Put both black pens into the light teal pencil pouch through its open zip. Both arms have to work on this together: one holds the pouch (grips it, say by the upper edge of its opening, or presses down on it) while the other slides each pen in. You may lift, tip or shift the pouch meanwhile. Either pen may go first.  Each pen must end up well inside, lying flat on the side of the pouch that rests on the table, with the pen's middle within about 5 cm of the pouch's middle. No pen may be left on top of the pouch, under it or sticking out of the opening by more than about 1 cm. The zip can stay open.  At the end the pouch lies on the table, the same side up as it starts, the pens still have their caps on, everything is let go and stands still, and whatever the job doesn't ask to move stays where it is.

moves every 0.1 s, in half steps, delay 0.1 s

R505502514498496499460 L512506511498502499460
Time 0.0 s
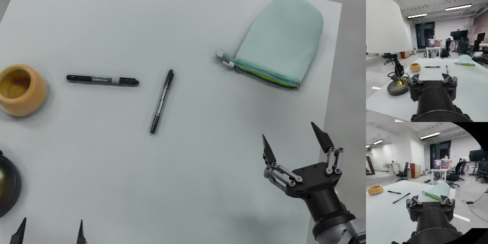C570 R544690320474524594597502526090e593670165 L447688280503523597600502497090e444640123

R509502527497494497460 L521512524498504499460
R520502551495490495460 L538516545496508501460e443554537
R523504564493486494460 L549526556494510500470e431570552
R534504583494484492460 L566526573494514500481
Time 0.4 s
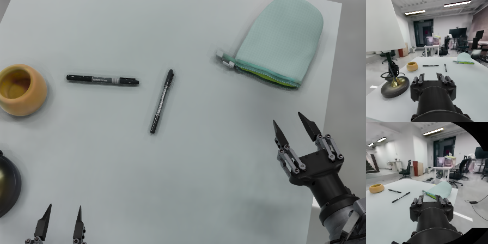C570 R546692328468529590594501533035e598673176 L453692288507527596600502492038e439649130

R533506594491480494466 L570536580492514500491
R536510600490480491482 L573532585494516500500
R534512600490482491500 L573538585492516500500e479592602
R524518597490482491500e559478629 L571542585492514500500e480582608
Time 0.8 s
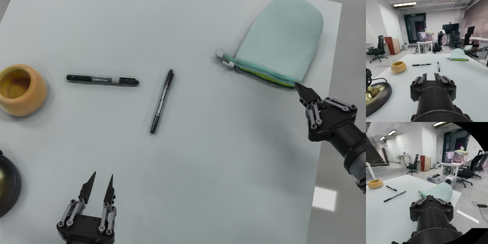C570 R551693345457537583589500546000e608675196 L466699302516534593598501483030e435666144

R518524598489480493500e554468632 L569544584494514500500
R509530583491482494500 L558546571494512500500
R506532572491486494500 L549546558496508501500
R495528552495492497500 L531542539e492524554
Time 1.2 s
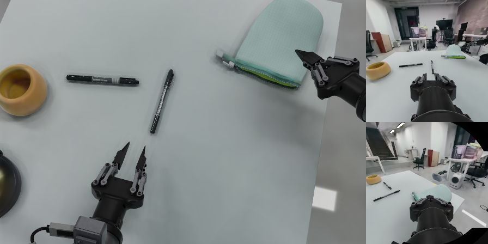C570 R552699364447545572580501559000e616671221 L479709319524538589597501474030e434680164

R497520543 L521540524e484512539
R490518522e501494527 L507530512
R490512514e508490519 L503522503
R498506508 L500516500
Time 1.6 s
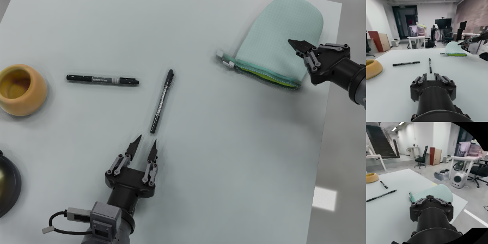C570 R551702370447545572580500559000e615670229 L482715322524539589596501473030e432682170

L500516500e481498508
L500510500e481498508
L500506500
L501506498
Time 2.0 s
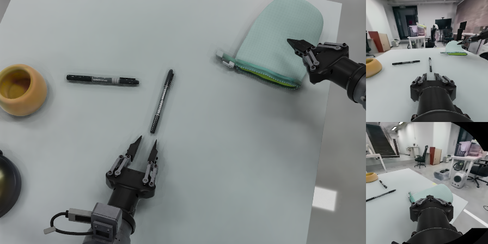C570 R551702370447545571580500560000e615669230 L482716322524538589596501473030e431682171

L499504498
L499504498
L498504499
L498504499
L500504500
hold
R501508498 L503500505
R501514498 L506496510
R501522496 L509496519
R499526496 L512498526
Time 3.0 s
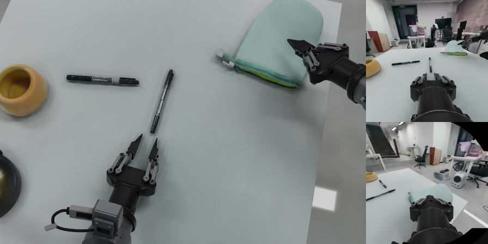C570 R551703370447545572580500560000e615669230 L482716324524539589596501473030e431683173

R497526495 L510498523e490508530
R497526495e504498499 L506498516e483504526
R499520498e506496502 L505498512500502500477
R501518498 L505498512500500500477
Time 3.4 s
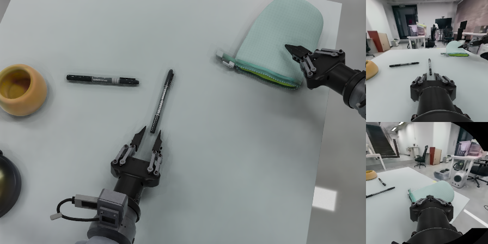C570 R551709369447545571580500560000e615670229 L484716328525539589596500473022e430684177

R500510500 L502498507500500500485
R498510499 L501498502
R498508499 Le488498507
R499506498 Le488498505
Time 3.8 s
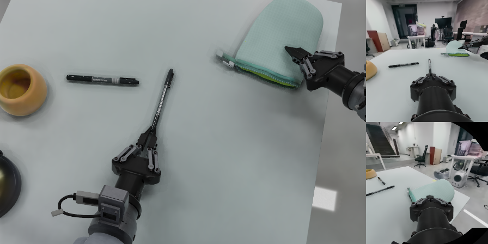C570 R551709370447545572580500560000e615669230 L484716328525539589596500473009e430684179

R499506498
R499506498
R499506498
R499506498
R499504498
R499504498
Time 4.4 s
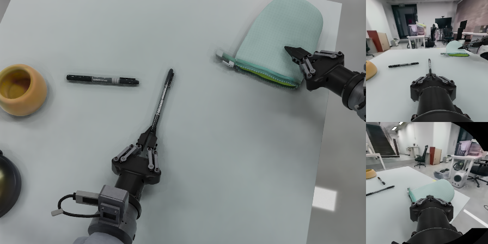C570 R551710370447545572580500560000e615669230 L484716328525539589596500473009e429684179

R499504498
R499504498
R499504498 L504490499
R499504498 L509482496
R499504498 L533476492501504498500
R499504498 L553472487502506499500
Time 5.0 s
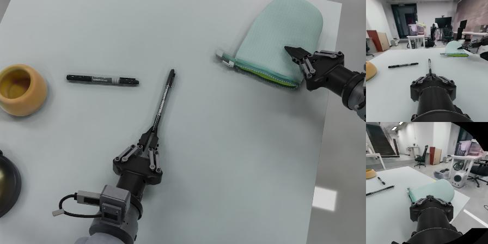C570 R551710370447545572580500560000e615669230 L486715328525540588596500473009e429684179

R499504498 L577474481502510499500
R499504498 L593478477501512498500e508508519
R499504498 L601486479501512498500e510510525
R499504498 L605492480502512501500
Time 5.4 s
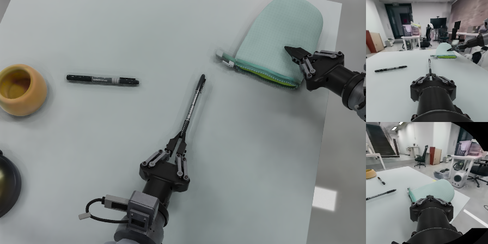C570 R551710370447545572580500560000e615669230 L504711323532539586594500465009e432686181

R499504498 L587504485500510500500
R499504498 L573510490501508498500
R499504498 L546512500e503506528
R499504498 L533514500e494504530
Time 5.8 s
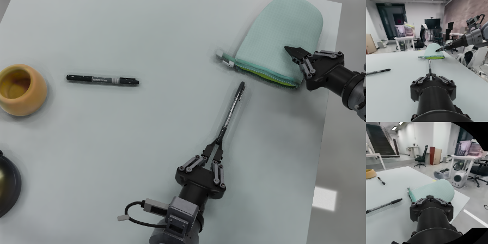C570 R551710370447545572580500560000e615669230 L519713320537539584592499460009e436688185

R499504498 L515510506
R499504498 L509508504
R499504498 L503502505
R499504498 L503496503e493500511
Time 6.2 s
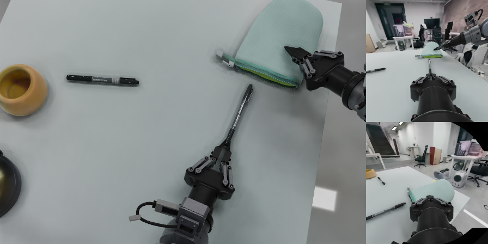C570 R551710370447545572580500560000e615669230 L521716321537540584592500460009e435688189

R499504498 L501494502e493500511
R499504498 L499494502
R499504498 L499494502
R499504498 L499494502
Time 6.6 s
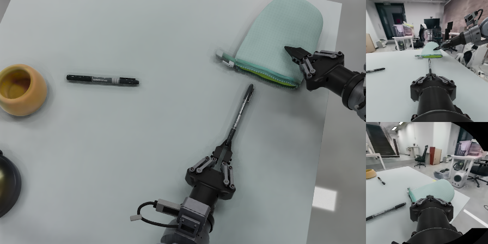C570 R551710370447545572580500560000e615669230 L521715321537539584592500460009e434688189

R499504498 L499496502
R499504498
R499504498
R499504498
R499504498 L506498508
R499504498 L511498515
R499504498 L514502524
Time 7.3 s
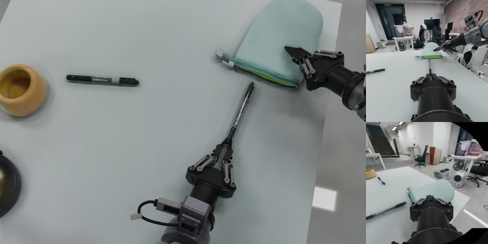C570 R551710370447545572580500560000e615669230 L522715322537539585592500460009e435688191

R499504498 L517504531e500504548
R499504498 L524504543e502504565
R499504498 L527502557
R499504498 L528502559
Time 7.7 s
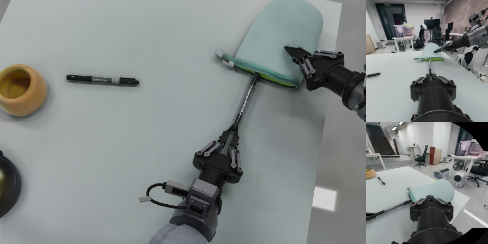C570 R551710370447545572580500560000e615669230 L526715332536539585592500460009e437689202

R499504498 L528504557
R499504498 L528504559e512496573
R499504498 L526504560e506492580
R499504498 L527502563
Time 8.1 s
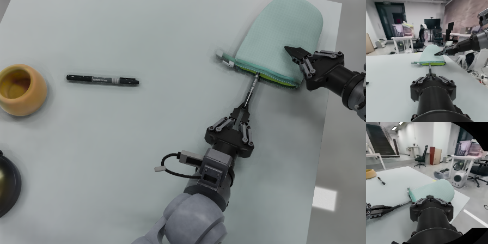C570 R551710370447545572580500560000e615669230 L531715342537539585592499460009e442690212

R499504498 L528504559
R499504498 L526506552
R499504498 L522506549e506482566
R499504498 L517508539e494480563
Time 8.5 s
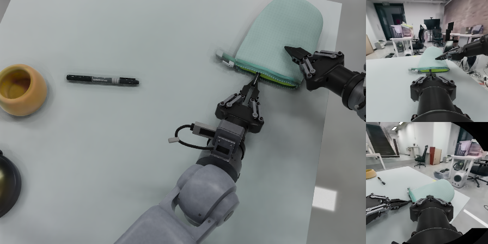C570 R551710370447545572580500560000e615669230 L537715355537539584592499461009e446688225

R499504498 L513506530
R499504498 L508508519
R499504498 L509504513
R499504498 L507502506500502500512e484486529
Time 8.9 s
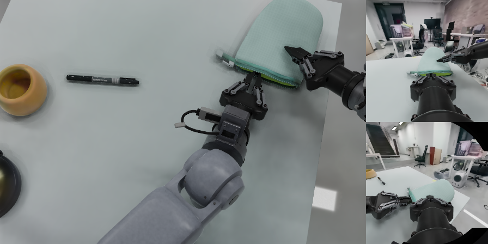C570 R551709370447545572580500560000e615669230 L538715360536539585592500460009e445685233

R499504498 L506502502500502500512e477484531
R499504498 L502500499501502502508
R499504498
R499504498 L492500492
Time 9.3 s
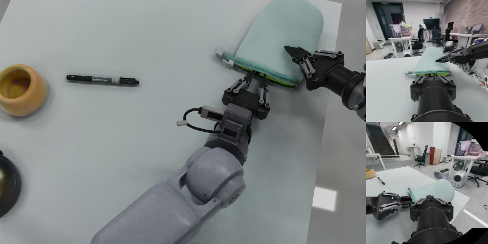C570 R551709370447545572580500559000e615669230 L539715360537539584591500459018e442683236

R501504498 L490498483e472492505
R501504498 L487500470e465494499
R501504498 L489498462
L492500469498500499493
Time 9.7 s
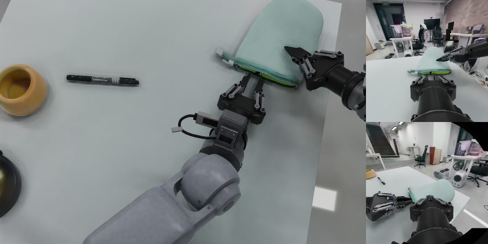C570 R551710370447545572580500559000e615670230 L536715356537538585592501460018e439683236

L498506477498500499493
L501504488500500500489e486494507
L500506494500500500492e486490515
L506502508
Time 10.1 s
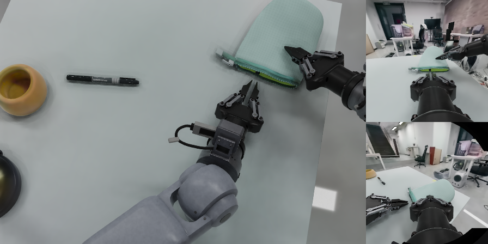C570 R551710370447545572580500559000e615670230 L536715353537539585592500460004e436682235

L509502519
L513504522
L513502520
L510502517e503488528
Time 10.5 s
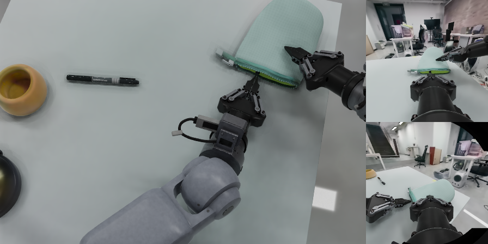C570 R551710370447545572580500559000e615670230 L537715356536538585592501460002e437681238

L508502517e499486529
L504502509
L499506502
L503504497
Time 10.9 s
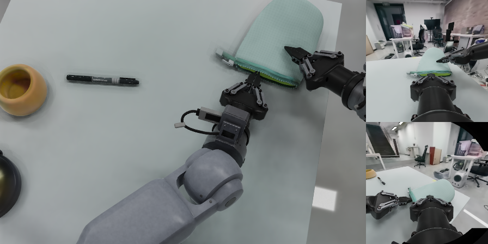C570 R551710370447545572580500559000e615670230 L538715359537538585592500460002e438679242

L503504497
L502504499
hold
hold
hold
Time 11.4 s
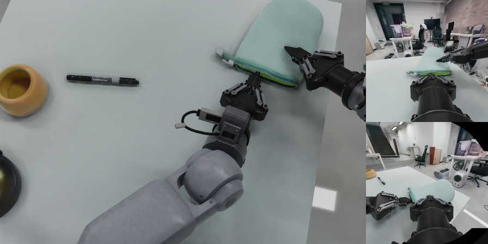C570 R551710370447545572580500559000e615670230 L538715359537539585592500460002e438680242

hold
L499500496500500500518
L496500491500500500518
L490496475500502500512
L483498462
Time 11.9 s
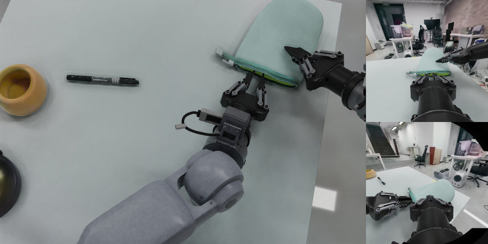C570 R551710370447545572580500559000e615670230 L538714357537538585592500460018e436680241

L480494466498500499487
L480490472498500499487e469494494
L459484477500494500492e460494487
L438480477501490502500
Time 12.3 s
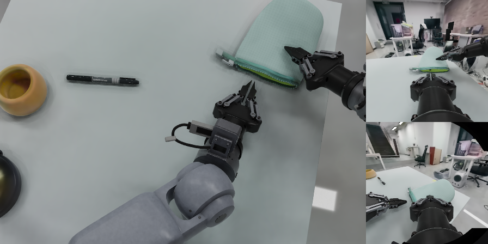C570 R551710370447545572580500559000e615670230 L533713352536539585592500461004e430680238

L417484476500486500500
L400488480501482498500
L392492486500480500500
L393494489498480499500
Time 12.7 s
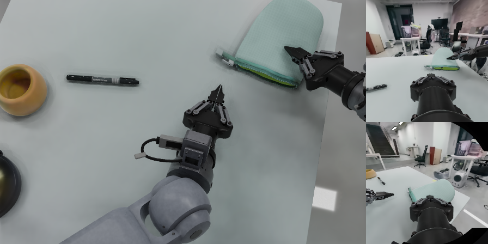C570 R551710370447545572580500559000e615670230 L512710348524539589596501473002e420679230

L392494492501482498500e463500445
L390498494500482500500e465498443
L390506494498480499500
L389504498500480500500
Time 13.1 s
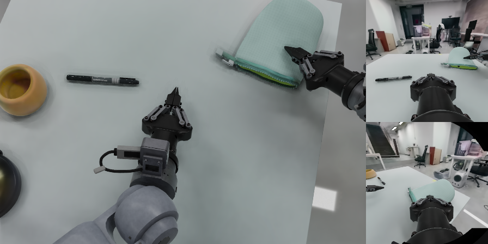C570 R551710370447545572580500559000e615670230 L490710347512539591599500487002e412678221

L403510499500486500500
L418516499500492500500
L440518499
L453522498e484494475
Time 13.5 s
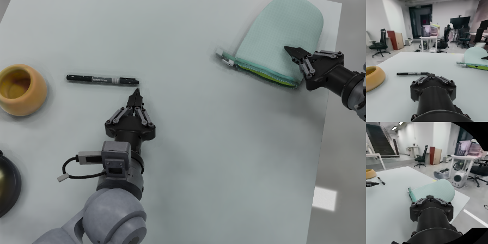C570 R551710370447545572580500559000e615670230 L474712347506538592600500493002e406675215

L471522499e497500481
L482520497
L492512498
L494506498
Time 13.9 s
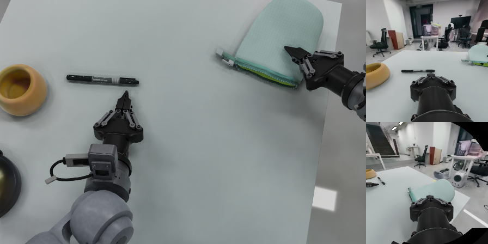C570 R551710370447545572580500559000e615670230 L470715347506539592600500494002e404674213

L496502499
L496502499
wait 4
L503500503
L505500505
L506500516
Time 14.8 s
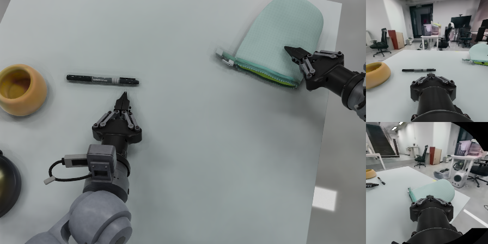C570 R551710370447545572580500559000e615670230 L470716347506539592600500494002e405674213

L506498526
L506496539
L506496549
L500494554
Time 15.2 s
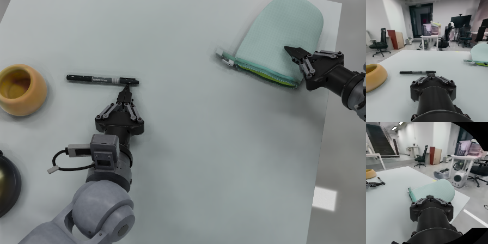C570 R551710370447545572580500560000e615670230 L471716354506539592600500493002e407675217

L493496552
L488498546
L484498543
L484496537
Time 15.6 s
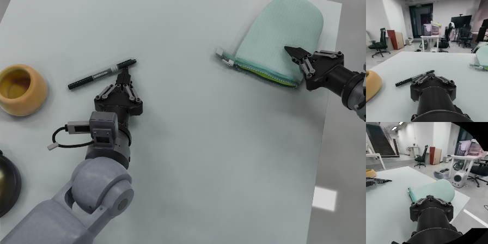C570 R551710370447545572580500560000e615670230 L469716363506539592600500493002e409675223

L483496533e509502513
L485496527e508502508
L484498521
L495490505500496500500
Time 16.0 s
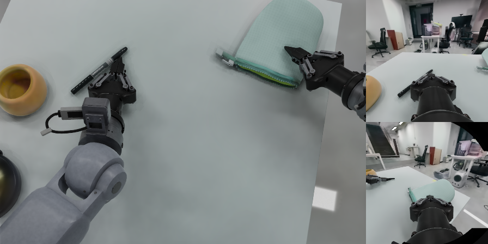C570 R551710370447545572580500560000e615670230 L465716368506539592600500493002e410676225

L504484491
L507478473501488498500
L498480460501478498500
L495482449501472498540
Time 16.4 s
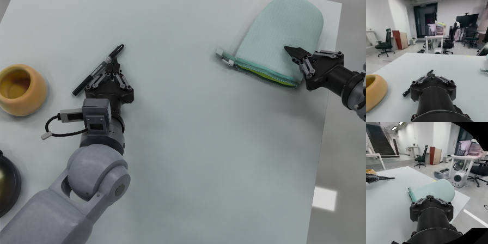C570 R551710370447545572580500560000e615670230 L464713364496539592600501504002e413678222

L482484444501468498540
L473490443501466498540
L469494444501466498540
L473504454501472498540
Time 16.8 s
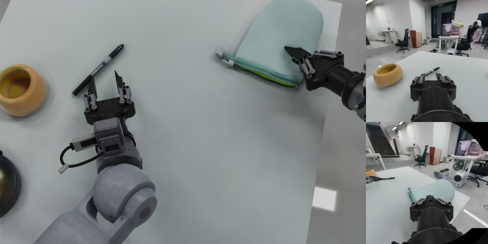C570 R551710370447545572580500560000e615670230 L458711354476539589597501526050e419682217

L475508462501476498532e542520476
L476518473499484498517e526514478
L480526480499492498506
L484524490
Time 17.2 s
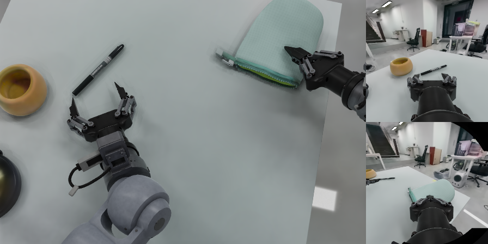C570 R551710370447545572580500560000e615670230 L453713347464539585592500539087e425685212

L492520498
L498510501
hold
hold
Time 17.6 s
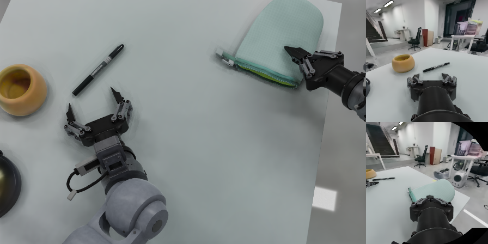C570 R551710370447545572580500560000e615670230 L451716346463539584591500540088e425685212

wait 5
L500500508
L500500516
L495500528
L493500533
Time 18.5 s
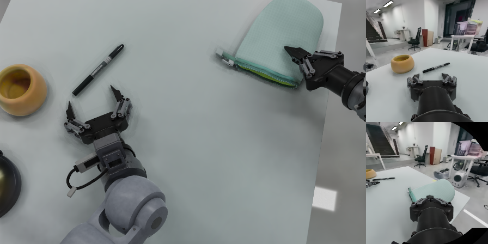C570 R551710370447545572580500560000e615670230 L451716349463539584592500540088e425685213

L487498536
L487498536
L489498528
L492500521
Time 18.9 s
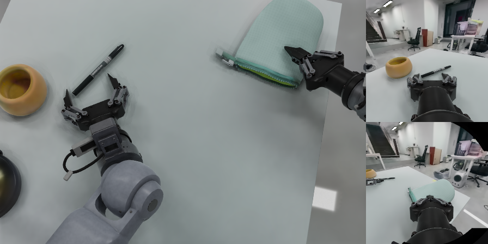C570 R551710370447545572580500560000e615670230 L448716355463539584592500540088e425685217

L498498508500500500483
L500496500500500500483
L503496497500500500471
L502496494500498500479e492496506
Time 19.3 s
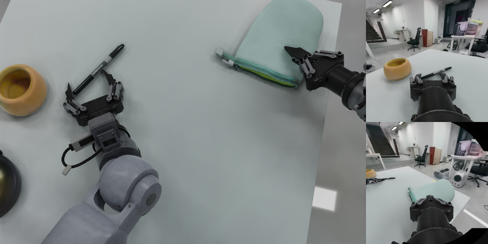C570 R551710370447545572580500560000e615670230 L448716356463539585592500540070e425684218

L503498488500498500486e491496502
L507498487
L504498491500500500482
L502500492498500499483
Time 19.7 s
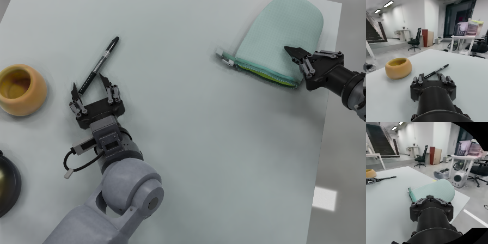C570 R551710370447545572580500560000e615670230 L449716354463539584591500540048e424684218

L501500498500500500475
L498500499500500500483
L498502499500500500474
L498504499500500500481
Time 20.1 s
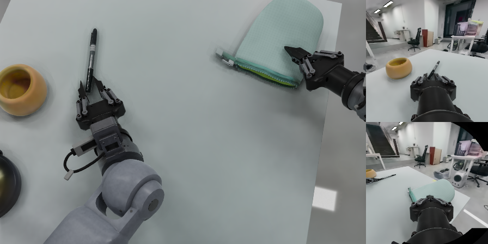C570 R551710370447545572580500560000e615670230 L449715354463539584592500540017e424684218

L500502500500500500489
hold
hold
hold
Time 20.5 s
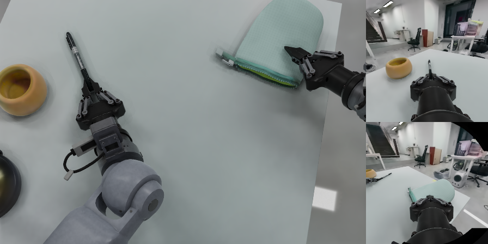C570 R551710370447545572580500560000e615670230 L449715354463539584592500540011e424684218

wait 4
L507494496
L512484493
L538480483500506500490
L558476476501514498490
L581480465501524498490
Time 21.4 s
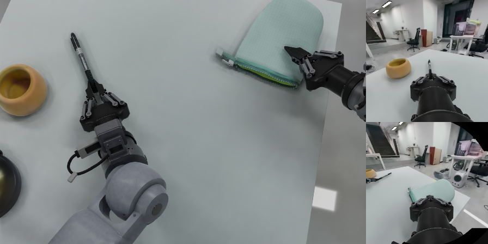C570 R551710370447545572580500560000e615670230 L455713351466539586593500536011e423684216

L593480460502532501490
L600486456500534500490
L600488456501534498490
L602488458502534499490
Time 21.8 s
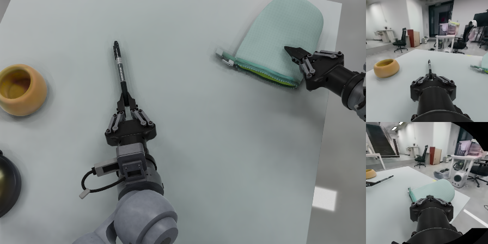C570 R551710370447545572580500560000e615670230 L472711344485540591599500517011e420683213

L600490458502534501490e491498479
L600494456500534500490e497500481
L598496457501532498490
L597496459501534498490
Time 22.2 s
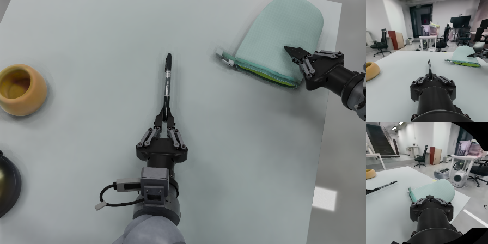C570 R551710370447545572580500560000e615670230 L493711335507539592600500492011e418683210

L599496460500534500490
L598494464502532501490
L600498464502534499490e506502510
L584502470502524501490e519508505
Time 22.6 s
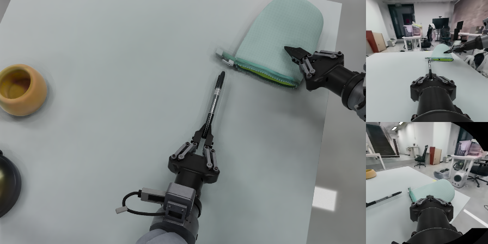C570 R551710370447545572580500560000e615670230 L514711327530539587595500468011e417682211

L566506478500512500490
L554508483
L537508493
L521506499
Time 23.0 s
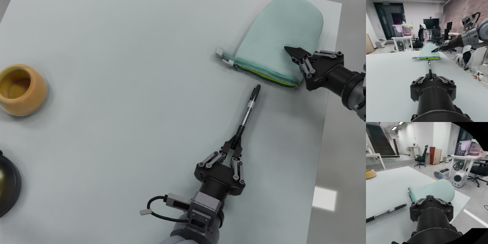C570 R551710370447545572580500560000e615670230 L527714322537540584591500459011e421684212

L510504503
L503498505
L501494504
L501492502
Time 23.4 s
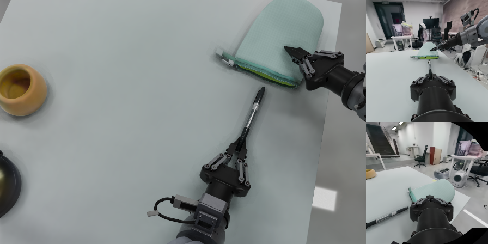C570 R551710370447545572580500560000e615670230 L528715322537540584591500459011e423684212

L501492502
L501492502
L501492502
L501494502
L501494502
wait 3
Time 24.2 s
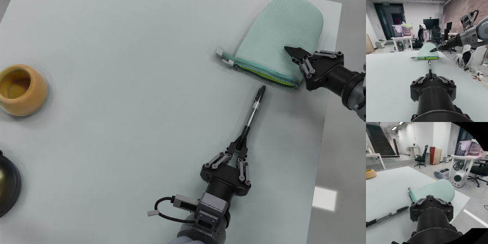C570 R551710370447545572580500560000e615670230 L528714322537539584591500459011e423684213

hold
L504500509
L506500518500504500490
L509502529
L508504539
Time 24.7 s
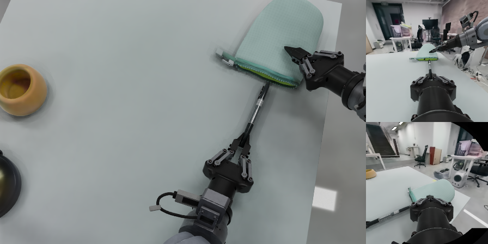C570 R551710370447545572580500560000e615670230 L530714325539539584591500458011e425685216

L520504551
L525504562
L525502569
L523504568
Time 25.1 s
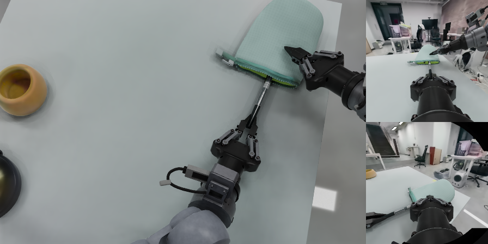C570 R551710370447545572580500560000e615670230 L535714337539539584591500458011e431685224

L524504566
L523504568
L523506562
L518506556e524484552
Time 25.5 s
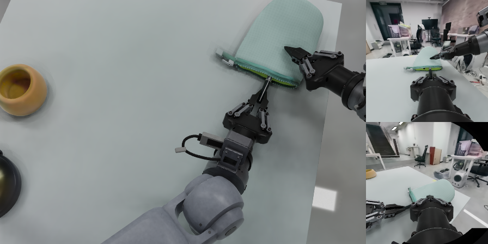C570 R551710370447545572580500560000e615670230 L540714348539539584591500458011e438684232

L514508543e515482547
L509504536
L508506523
L507506514
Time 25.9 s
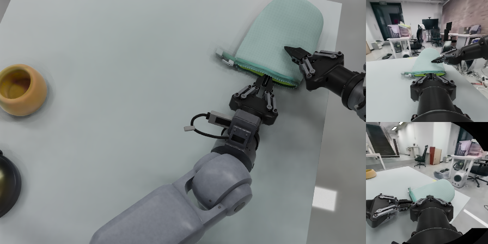C570 R551710370447545572580500560000e615670230 L543715357539539584591500458011e441681240

L504502509500500500514
L503500505500500500510e490486522
L501500502500500500507e486486523
L498498499
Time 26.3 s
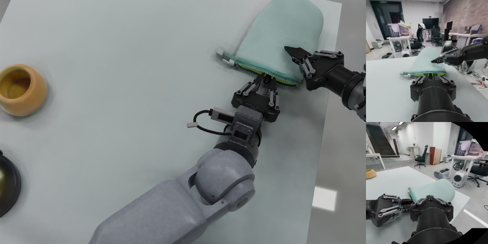C570 R551710370447545572580500560000e615670230 L544715358538540583591500458019e441680242

L492500490
L489502480500498500500
L484504465
L483508454e466502481
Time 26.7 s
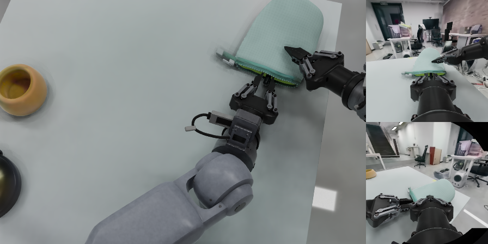C570 R551710370447545572580500560000e615670230 L543714356538539584591500459019e439680242

L485508463500500500493e469498492
L493504478500500500493
L496502491500500500489
L497504495498500499492
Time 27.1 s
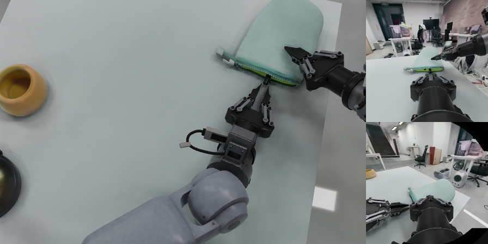C570 R551710370447545572580500560000e615670230 L541714350538538584591500459010e435680240

L502508509
L509506521
L509502527e511488530
L507502527e507486529
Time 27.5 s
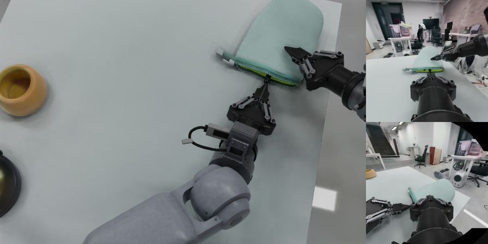C570 R551710370447545572580500560000e615670230 L542715353538539584591499459003e437679242

L506504524
L508506519
L504504509
L501504504
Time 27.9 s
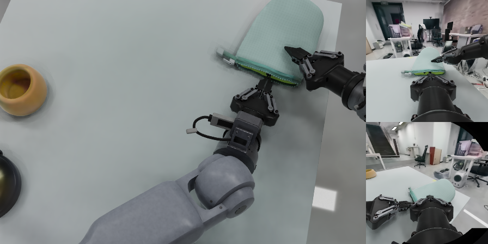C570 R551710370447545572580500560000e615670230 L543715356537539584591500459003e438678246

L499504504
L497502503
L498502501
L498502501
L498502501
L498502501
R501492498 L497502497500500500507
R501484498 L494502492500500500507
R503468497 L487500478500500500505
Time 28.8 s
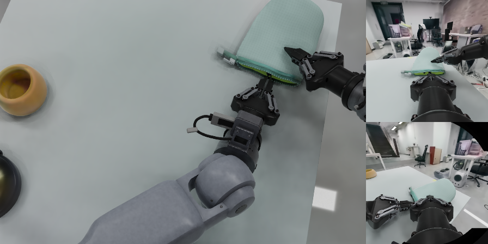C570 R551710369447546571580500560000e616669229 L543715356538539584591500459006e438678245

R506450500 L482500466
R514436493504502499540 L481492456500502500540
R521434485504502499540 L480484451500502500540e461498482
R531436467504500501540e546460465 L476474442498500499540e458498479
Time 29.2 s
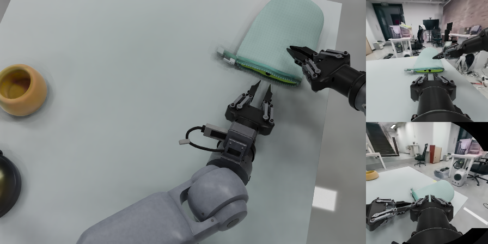C570 R553703365447548571581501559028e620666226 L539712349538538584591500459038e432678242

R540436457506500502540e555448455 L476466434498500499540
R537450462507500498540 L484470444500502500539
R524462471504500499536 L488478458498502499526
R515470483504500501521 L490488475498500499511
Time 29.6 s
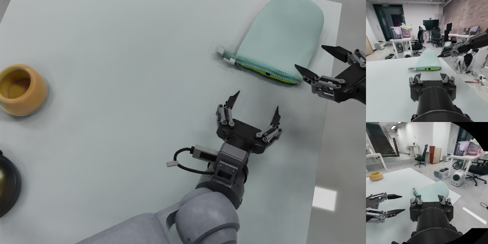C570 R560696356447547571581501559081e627659219 L535706338538539584591501459086e425678238

R512474493504500501509 L492492481
R504478499e513482497 L492500490
R503480505e512484503 L495502497
R498484506 L496504499
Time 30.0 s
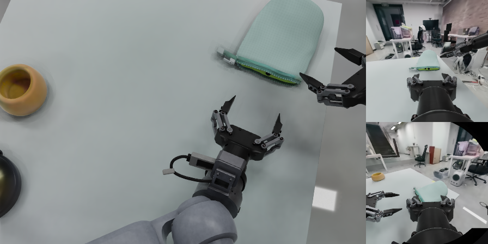C570 R562695355447547571581501559089e629656216 L535704336538539584591500459088e424678236

R498484506 L496504499
R498482508 L496504499
R498482508 L496506499
R500486506 L496504499
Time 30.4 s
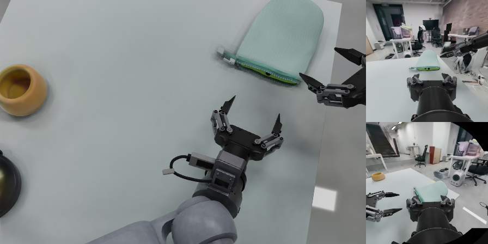C570 R561694355447547571581501559089e630655216 L534704336538539584591500459088e424678236

R501490504 L498502499
R501494502
hold
hold
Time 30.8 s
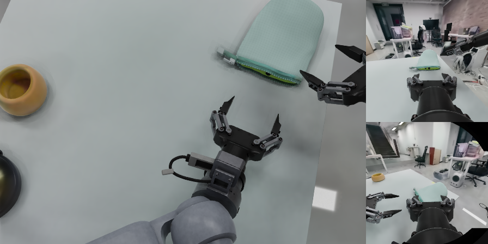C570 R561693355447546571581500559089e630655216 L534705336538539584591500459088e423678236

hold
hold
hold
hold
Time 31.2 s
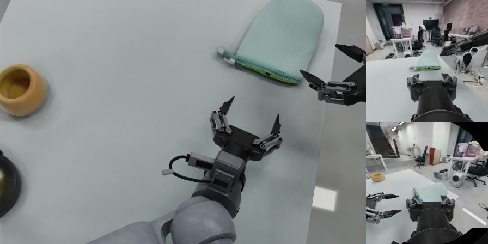C570 R561693355447546572581500559089e630655216 L534705336538539584591500459088e423678236

hold
hold
hold
hold
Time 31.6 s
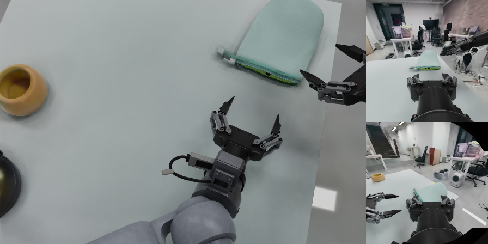C570 R561693355447546572581500559089e630655216 L534705336538539584591500459088e423678236

hold
hold
hold
hold
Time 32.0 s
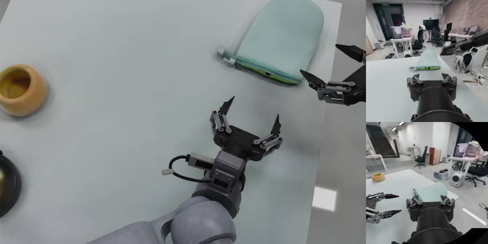C570 R561693355447546572581500559089e630655216 L534705336538539584591500459088e423678236

done
